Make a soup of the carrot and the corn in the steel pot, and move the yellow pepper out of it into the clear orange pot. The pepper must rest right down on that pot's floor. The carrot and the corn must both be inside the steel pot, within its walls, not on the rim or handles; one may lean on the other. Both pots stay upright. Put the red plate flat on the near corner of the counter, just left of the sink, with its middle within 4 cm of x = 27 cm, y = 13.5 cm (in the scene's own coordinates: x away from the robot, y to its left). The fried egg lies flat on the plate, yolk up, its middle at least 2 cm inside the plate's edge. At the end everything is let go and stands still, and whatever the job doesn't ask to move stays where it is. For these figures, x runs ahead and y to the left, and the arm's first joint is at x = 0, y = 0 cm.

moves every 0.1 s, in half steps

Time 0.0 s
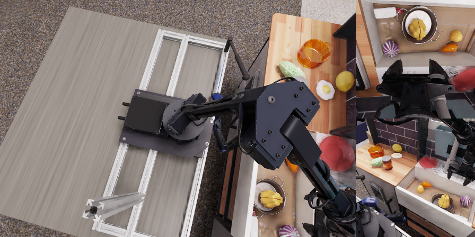C573 R576639235511599505519492598053

R492514506499504504500
R483524513496510505500
R473538518495516507500
R464546519496518511500
R464544517496516511500
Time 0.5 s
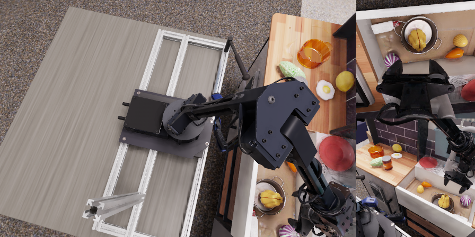C573 R571647237507600502531496595053

R466544518494516511500
R473536518497512508500
R480526516498508506500
R491512507499504504500
R496504505
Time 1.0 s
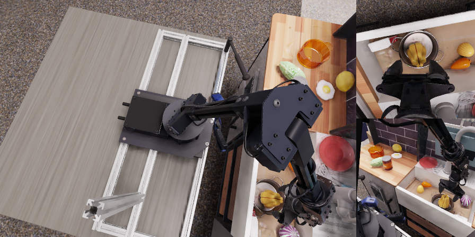C573 R566654240501600499539500592053

hold
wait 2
R499514502
R499530504
R497540503
R496542505
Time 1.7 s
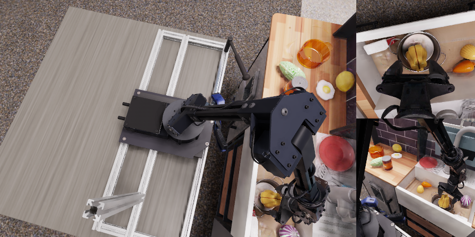C573 R566659240501600499539500592053

R496536505
R497530503
R499516502
R497506501
hold
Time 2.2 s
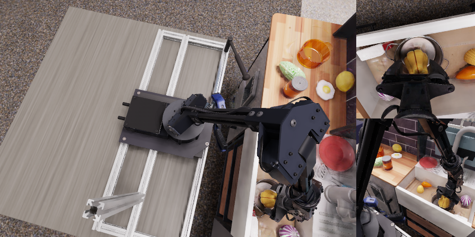C573 R565664240500600500539500592053

hold
R502500501498500499462
R502500501498500499462
R500500500500500500476
R500500500500500500478
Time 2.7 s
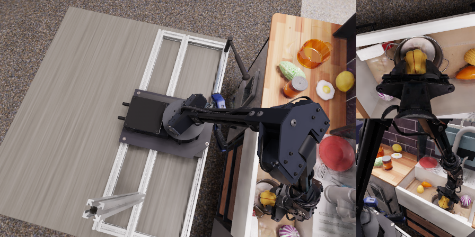C573 R565664240500600499539501592038

R500500500500500500478
R500500500500500500479
R502474501500494500490
R504450499500488500490
R507420498498482499490
R516394495496480494490
R529390525496474494490
R541398559497468497490
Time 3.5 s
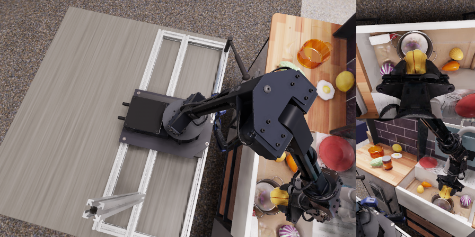C573 R567646244500600500524500597038

R557424592497468497490
R563450606498472495490
R563468619500470500490
R561476618501468504490
R560474620501468503490
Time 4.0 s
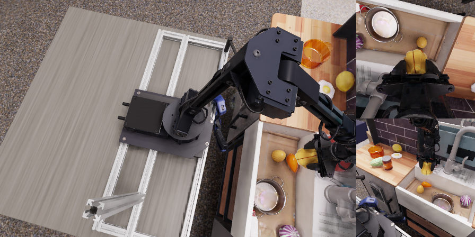C573 R582635270501600499499501600038

R556472621499468502490
R551470623500468500490
R544472623499468502490
R540472624499470502490
R537474627499470502490
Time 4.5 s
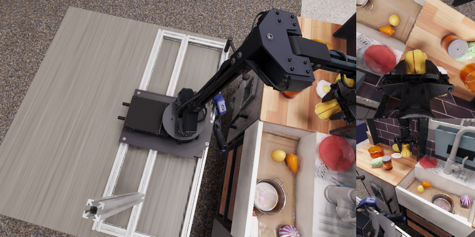C573 R594627299502600500475501597037

R530474629499470502490
R523474629499470502490
R521476630499468502490
R519476629499470502490
R519484629499470502490
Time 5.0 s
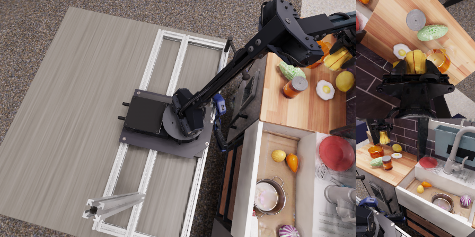C573 R601620330502600500452501588037

R519488629499472502490
R514524600500478500490
R512558574501484496490
R502562532497492501490
R500554506497498503490
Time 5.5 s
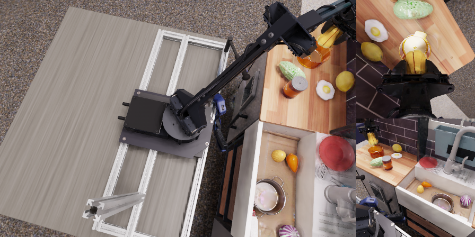C573 R604628348501600500440501580037

R499524497
R499508497
hold
hold
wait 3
R501512498
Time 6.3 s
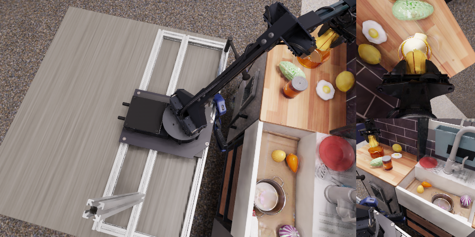C573 R604631348501600500440501580037

R500526500
R499540497
R499548497
R497542497
R497532497
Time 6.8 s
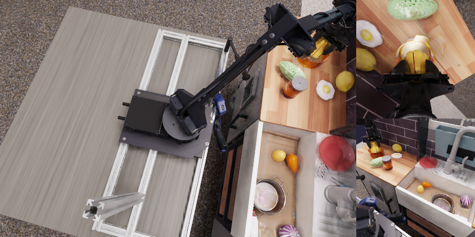C573 R603640348501600500440501580037

R501522498
R500522500
R501514498
R499506497
hold
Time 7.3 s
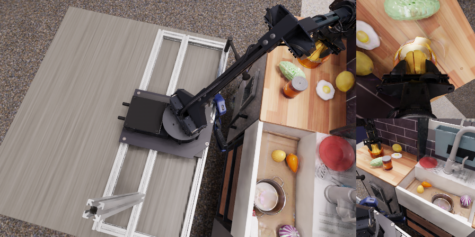C573 R603643348501600500440501580037

hold
hold
R501500498500500500514
R500500500500500500510
R500500500500500500507
hold
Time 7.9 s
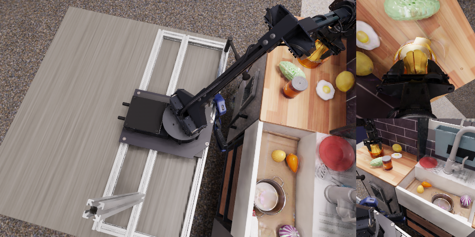C573 R603643347501600500440501580047

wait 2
R503468503501500498500
R505436504503500497500
R509414486503506497500
R511404468501512496500
R503438425501520496500
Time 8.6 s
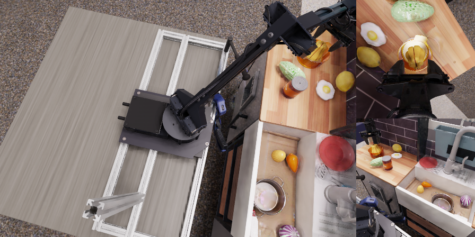C573 R603631346501600500442501581047

R491484391501524498500
R489506367500526500500
R487510360500522500500
R479506370503522497500
R470508380506526500500
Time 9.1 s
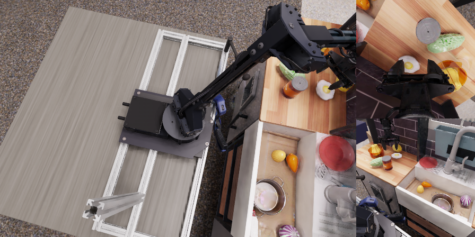C573 R598634316500600499458501591047

R465508380504526499500
R461510379503526499500
R453512380501526498500
R447512382501526496500
R441516389501526498500
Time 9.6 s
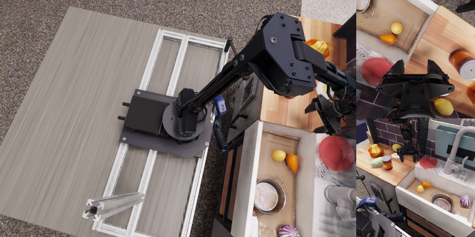C573 R587639288501600499475501597047

R439522388501528498500
R451560415502522501500
R459596435501516503500
R478598467501508503500
R483594488504506508500
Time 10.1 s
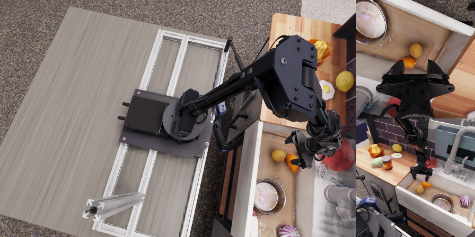C573 R579655273503600499487502599047

R491566495502504505500
R492548497
R496524499
R497510497
hold
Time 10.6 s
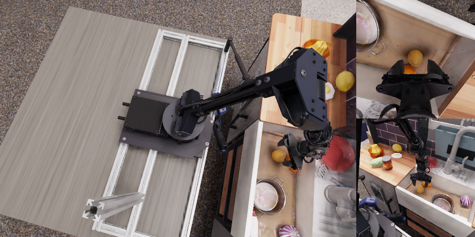C573 R578663273501600499487501599047

hold
hold
hold
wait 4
R513512506499496497500
R525526515499494496500
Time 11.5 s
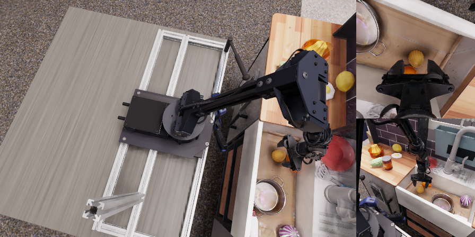C573 R578665272501600499488501599047

R516538514501494498500
R509542505
R504540506
R502534507
R502518507
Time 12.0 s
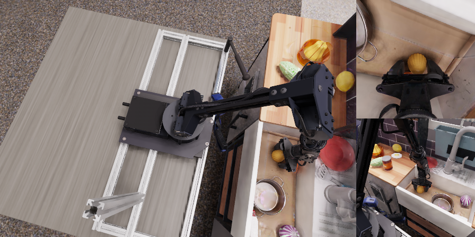C573 R579674272501600500488500599047

R504504506
R507498505
R504498506
R504498506
R504500506
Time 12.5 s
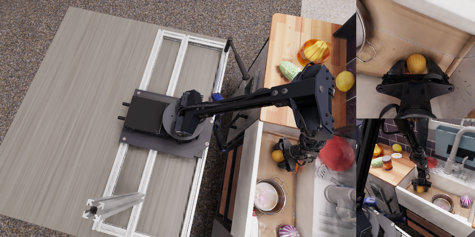C573 R579674272502600500488500599047

R503500503
hold
hold
hold
R501500503500500500472
R502498501500500500472
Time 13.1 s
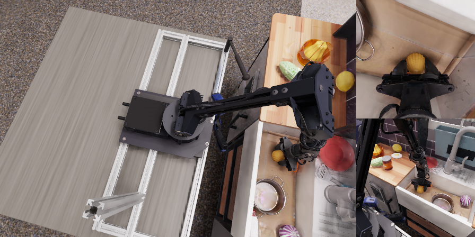C573 R580674273502600500487500599034

R500500500500500500483
R500500500500500500486
R500500500500500500487
R500500500500500500487
R491482501499500502490
R482464504501500504490
R477444492501508504490
R480424478497514501490
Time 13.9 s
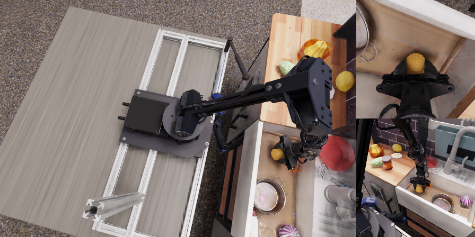C573 R577668274500600500489500599032

R474432440496520499490
R466450410497520497490
R463462386497526497490
R465466380497528497490
R466484397498526499490
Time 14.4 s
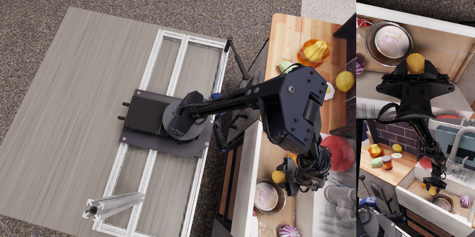C573 R571659254502600499506501600032

R464500415499522502490
R472512446499512502490
R485514463496506499490
R491514482
R495506490
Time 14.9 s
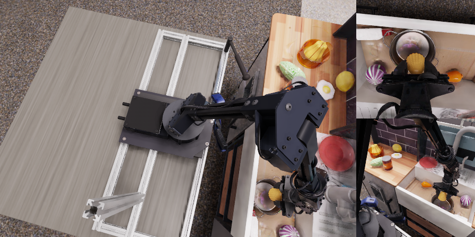C573 R568660244503600497514502599032

R496500492
R498500493
R496500494
R496500494
R498500495
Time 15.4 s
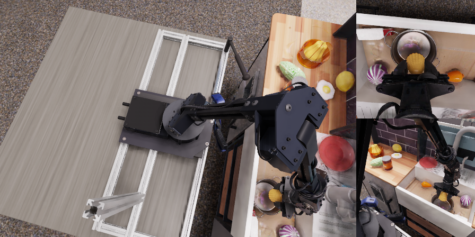C573 R568660243503600497514503599032

hold
hold
hold
R499518497
R497538497
R494546500
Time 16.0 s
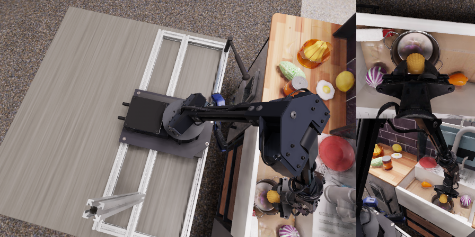C573 R568664243503600496514504599032

R494544500501498503490
R494534500
R496526499
R498514499
R500506500
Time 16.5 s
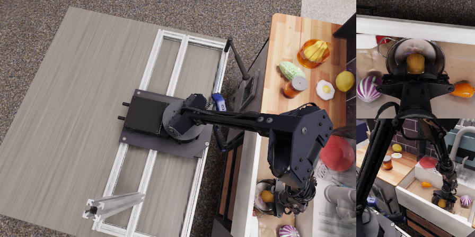C573 R567671242503600496513503599032

hold
hold
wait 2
R499500502500500500514
R500500500500500500506
hold
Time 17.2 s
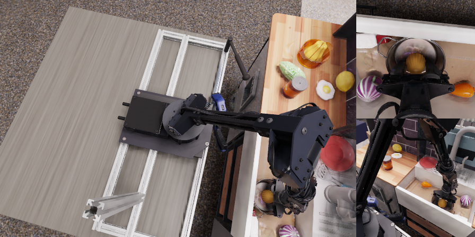C573 R567671242503600496513503599039

hold
hold
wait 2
R494480504502500501500
R489460509503500503500
R499440515499490497500
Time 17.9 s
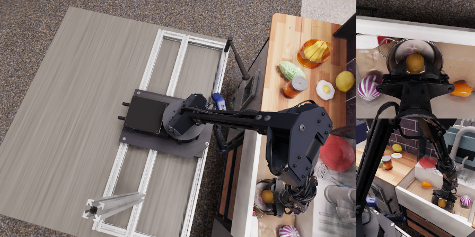C573 R566668243502600497511503599038

R512418519491480490500
R524434527477454480500
R529458533469430472500
R530484546470422477500
R529498550472424482500
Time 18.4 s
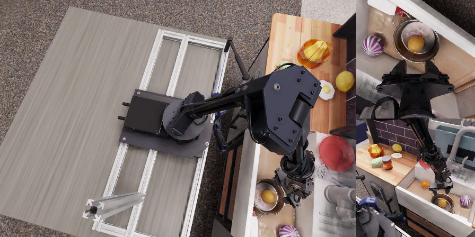C573 R571658248525595482466526590038

R528514558472424482500
R527524562475426481500
R527528569477422488500
R526526566477424494500
R524526559478432490500
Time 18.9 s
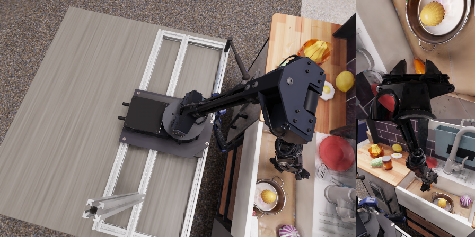C573 R579661261551584484426553542038

R522524554478436484500
R521524543484452486500
R524522536487466489500
R516524527494484494500
R512526519501500498500
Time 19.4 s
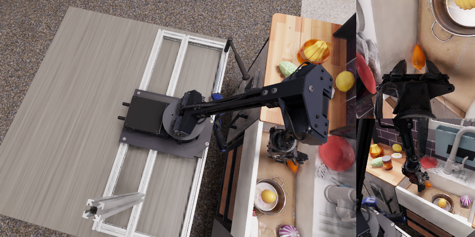C573 R584666269563577492423563510038

R507516511
R501506509
R502500505
R503500503
R501500504
R501500504
hold
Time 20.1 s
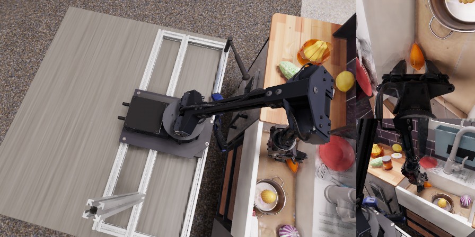C573 R584668270563577492423563510038

hold
hold
hold
R504504499
R509508499
R509508499
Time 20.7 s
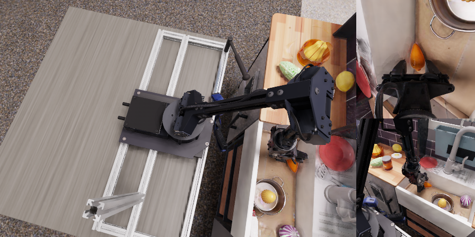C573 R585669270563577492423563511038

R506510500
R509512499
R508508501
R508508501
R509510499
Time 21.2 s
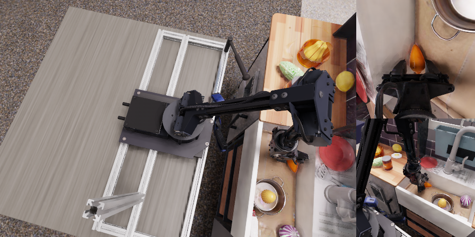C573 R587671269563578492423563510038

R509510499
R509510499
R509510499
R509510499
R500500500
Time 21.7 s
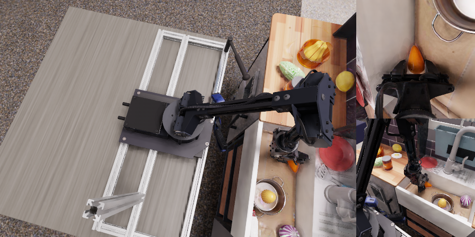C573 R588673269563578492423563511036

R500500500
R500502500
R499500502
R500498500
hold
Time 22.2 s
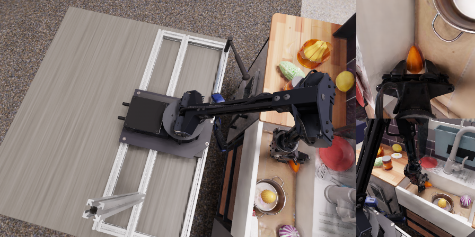C573 R588673269563578492423563511036

hold
R500500500500500500479
R500500500500500500479
R497502501499500502487
R497500501499500502489
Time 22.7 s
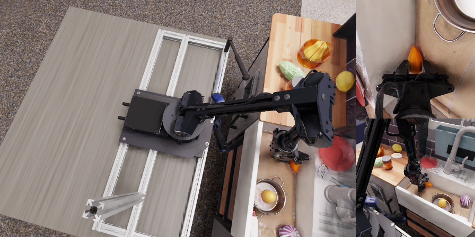C573 R588672269563577492424564510027

R497500501502500501490
R498500499500500500490
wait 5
R489482494499500502490
R474466489498500506490
R469452487506516508490
R482434485513530505490
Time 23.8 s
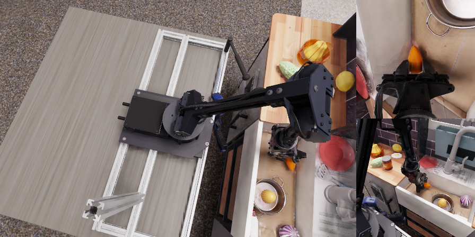C573 R584668270558581492421559515027

R476438471517546512490
R462452457518556521490
R456456443523568520490
R454456431523574520490
R449462432522576522490
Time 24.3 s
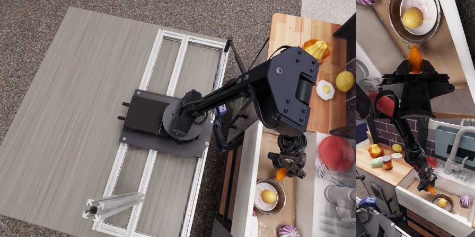C573 R572658260531594485434533567027

R447466433524580523490
R455482446520564522490
R462498457517552519490
R471512473507526509490
R474520483501506503490
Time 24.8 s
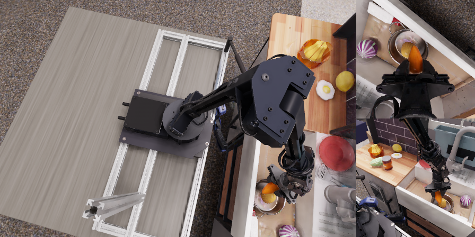C573 R564656250511599488462516591027

R482516490
R491506495
R497502497
R497502497
hold
R497500497
hold
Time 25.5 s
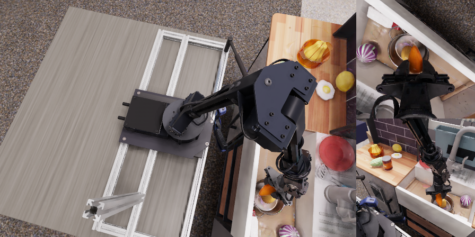C573 R563657249511599488463515591027

hold
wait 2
R498516499
R499530497
R494532498501498503490
R494528498501496503490
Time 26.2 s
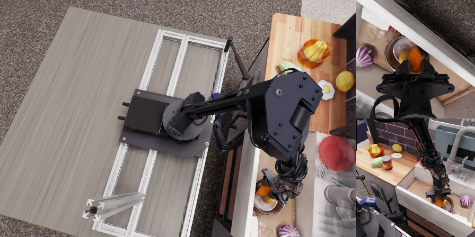C573 R562662249511599488462515591026

R496514499
R498506499
hold
hold
R502500501500500500514
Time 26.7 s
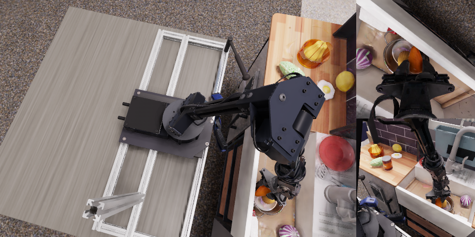C573 R562663248511599488462515591028

R500500500500500500510
R500500500500500500506
hold
hold
hold
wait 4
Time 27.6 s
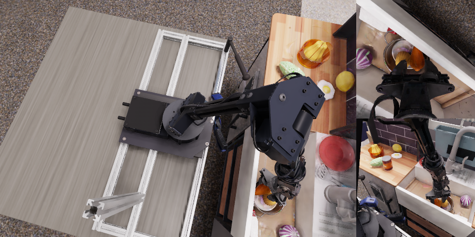C573 R562663248511599488462515591036

R514478503499500497482
R527456507498502495482
R536452525490478486490
R543454536481456475500
R561458555476438466500
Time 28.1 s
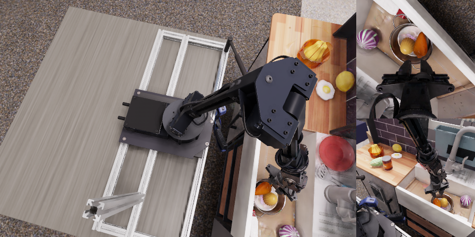C573 R567656252523596483448527581019

R569462564474430466500
R577460571469430462500
R576460573469434460500
R566470572470436464500
R559480567472444469500
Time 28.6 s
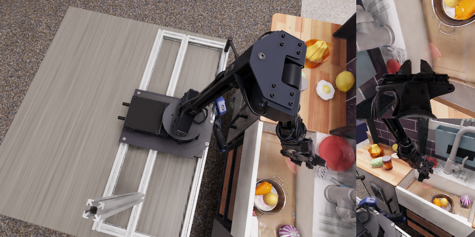C573 R585648266563576483430565530019

R552486552478458473500
R548484538483472475500
R533500528489486488500
R524512523
R513512517
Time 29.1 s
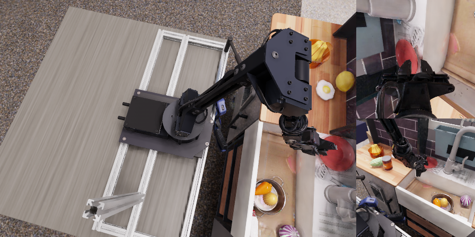C573 R593647272574565487436576512019

R509504511
R504498508
R505496504
R504496506
R504498506
R504498506
R503496503
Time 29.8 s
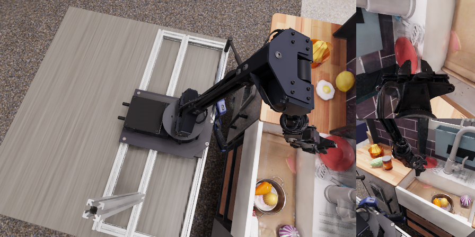C573 R593647273575565487436576511019

hold
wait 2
R502506501499498502500
R504512501500496506500
R504514501500496506500
R506512500
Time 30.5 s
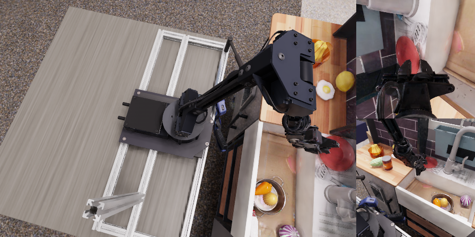C573 R595648273575565488436576510019

R509510499
R507508498
R504510499
R503512499
R502514501
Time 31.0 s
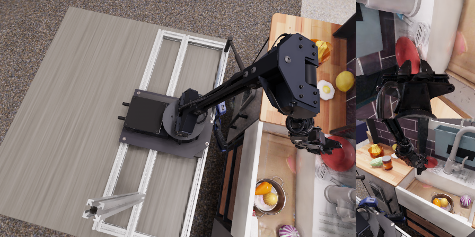C573 R597649273575565488435576509019

R502516501
R498512499
R498508499
R496508499
R496506501
R496508501
R496506501
R496506501
R496506499
R497504501
R496504501
hold
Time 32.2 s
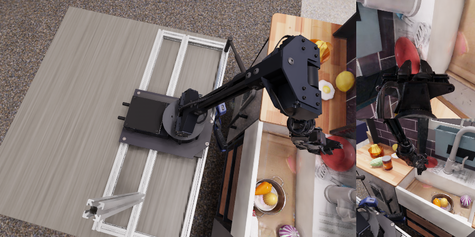C573 R598649273575565488435576509018

R500502500499500502482
R500502500499500502482
R500500500500500500494
R500496500500500500495
R502496501500500500495
R502498501500500500495
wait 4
R489482490498502499495
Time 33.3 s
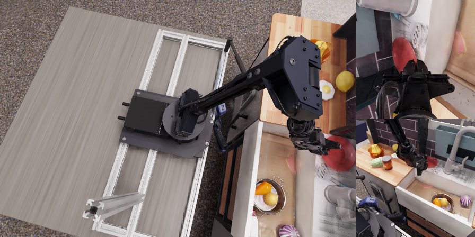C573 R598651273573567488434574509006

R479462482497504497495
R459462490
R449460499498500493496
R430468526501494492497
R415474549506490489497
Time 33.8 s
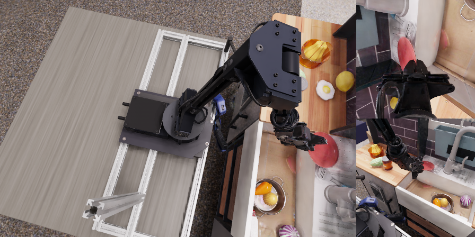C573 R584646276573568490432573509004

R414480572505476487497
R420484585501464485497
R428488585501464485497
R434492581498464487497
R451504563499470491497
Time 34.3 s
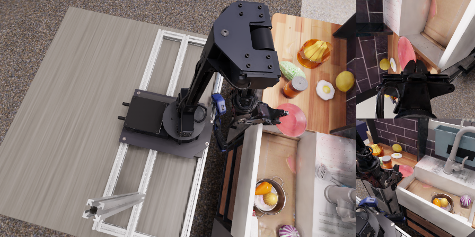C573 R565644295578562511439578492004

R457514551499478496497
R475520529499488497497
R483526519500494500497
R497520508
R506514506499498496497
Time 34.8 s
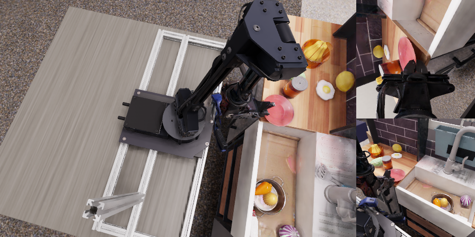C573 R560648300578561516440579488004

R509510503500500494497
R504514501
R503508499
R501504498
hold
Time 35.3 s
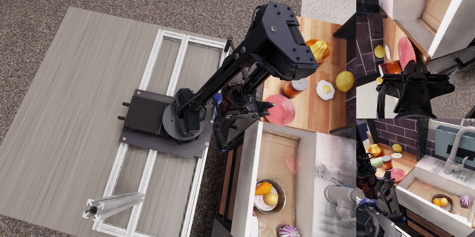C573 R561649301580558517443582488004

hold
R498502499500500500514
R500502500500500500509
R501502498500500500505
hold
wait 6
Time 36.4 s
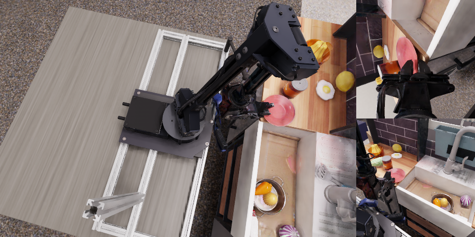C573 R561650301579558517443581488012

R482486496500500500540
R464474494499500502540
R468450493499500502528
R476426496500500500510
R543412481511522498500
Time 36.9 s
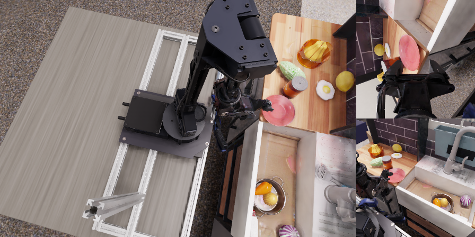C573 R556643299574565515436576488053

R581418462520544509500
R619452456517550529500
R624498460513544555500
R623522492508530564500
R619530524509520565500
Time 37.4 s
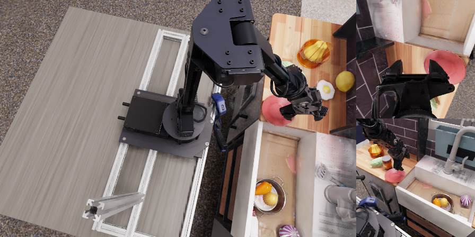C573 R583638294545589502413544520053

R613528554507514560500
R605526570503512558500
R579530578499506552500
R564532577495506545500
R539534554497504527500
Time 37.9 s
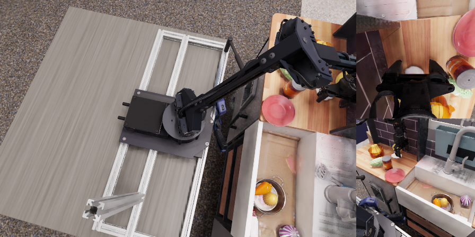C573 R605643308502600499405502530053

R521536531499500508500
R504520514
R500504506
R500496506
R500496506
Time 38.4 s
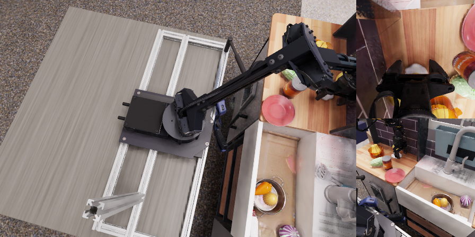C573 R607647310499600499404500529053

R499498504
R499498504
R499498504
R499496502
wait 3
R500514500
R501528498501500498500
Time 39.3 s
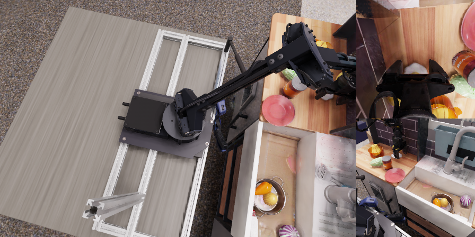C573 R606648310499600499405500530053

R501532498
R500534500
R504520506501500498500
R511508510502500494500
R507502515501500496500
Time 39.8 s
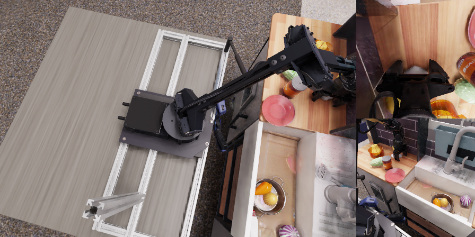C573 R607652311500600500405500530053

R502506518499498502500
R502506520
R502504518
R501506515
R502506513
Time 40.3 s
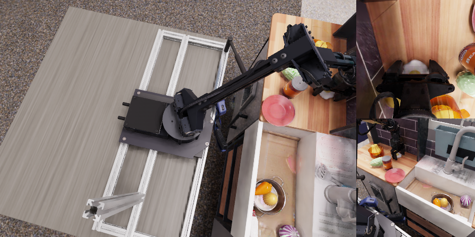C573 R608652315501600500405501530053

R500504506
R499504502
R500504500
R498504499
R498504499
R498504499
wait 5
R500502500500500500495
R500502500500500500495
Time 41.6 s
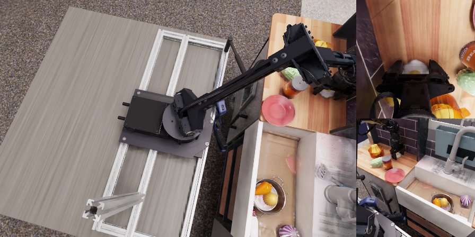C573 R608652316501600500405501530052

R500502500500500500493
R500502500500500500495
R500502500500500500495
R500500500500500500506
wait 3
R498478487501504498500
R497458472501508498500
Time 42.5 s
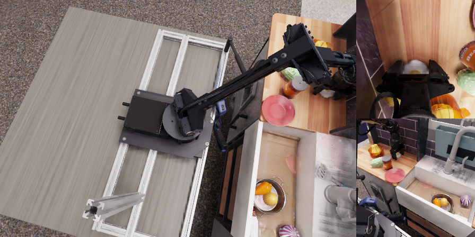C573 R608652316500600500405500530052

R487444457501506498500
R478440448
R469436426500506494500
R458440407501510492500
R437438413501514492500
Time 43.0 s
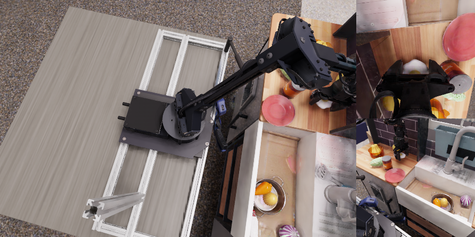C573 R597643303497600499406497534052

R424434425501516492500
R409436464501514492500
R399436497501512492500
R406470516501510492500
R412502521501508492500
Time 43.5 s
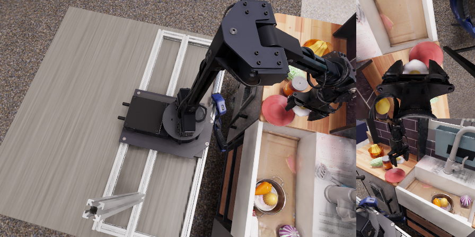C573 R574634296498600499411499546052

R445542517499502497500
R478566509
R495556502
R492544499
R500518500
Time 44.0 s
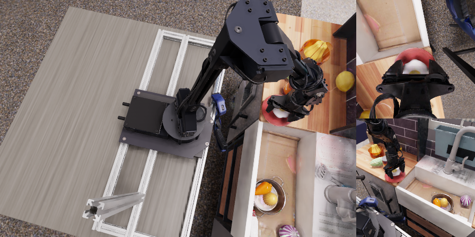C573 R569645298500600499411500546052

hold
R503496499
R503496499
R504496499
R504496501
hold
R503508499
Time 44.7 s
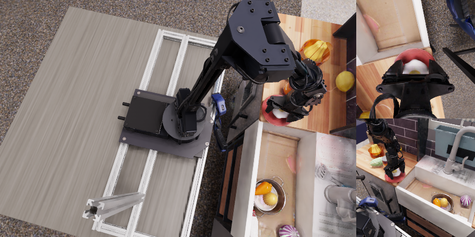C573 R569645298501600499411501546052

R504518499
R502522501
R496524499501500504500
R496514499
R498506499
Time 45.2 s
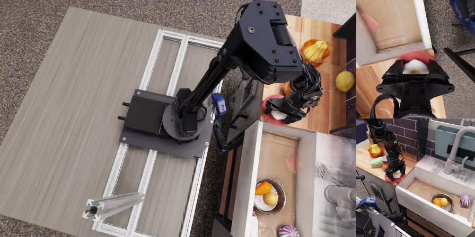C573 R569649298500600499411501546052

hold
hold
R500502500500500500514
R498502499
R499502491499504502500
R499502485499508502500
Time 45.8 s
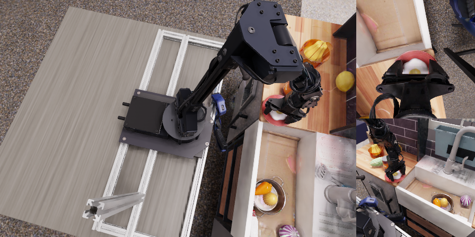C573 R569649298500600499411501546053

R499486485500506500500
R496470488
R502452488501500496500
R505442491501496496500
R505430491
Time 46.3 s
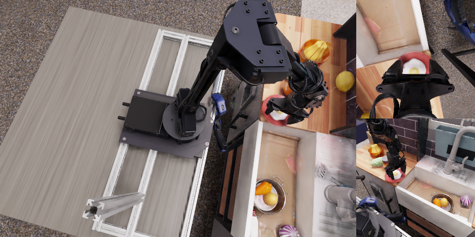C573 R568643296498600499411499546053

R501424492
R503436492
R502454494
R501474496
R503486497
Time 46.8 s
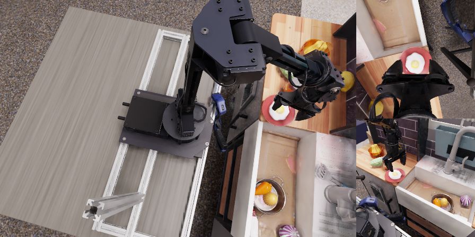C573 R568633296500600499411500546053

R501492496
R501492496
R501492496
R499492497
R501494498
R501496498
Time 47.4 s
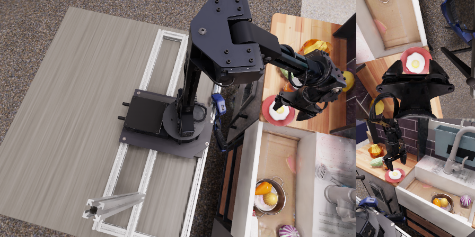C573 R568632295500600499411500546053

hold
hold
hold
hold
hold
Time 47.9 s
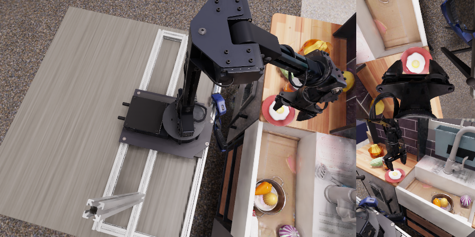C573 R568632295500600499411500546053

hold
hold
hold
hold
hold
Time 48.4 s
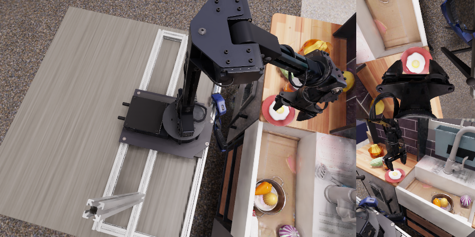C573 R568632295500600499411500546053

hold
hold
hold
hold
hold
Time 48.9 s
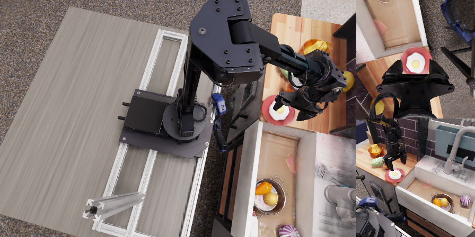C573 R568632295500600499411500546053

done
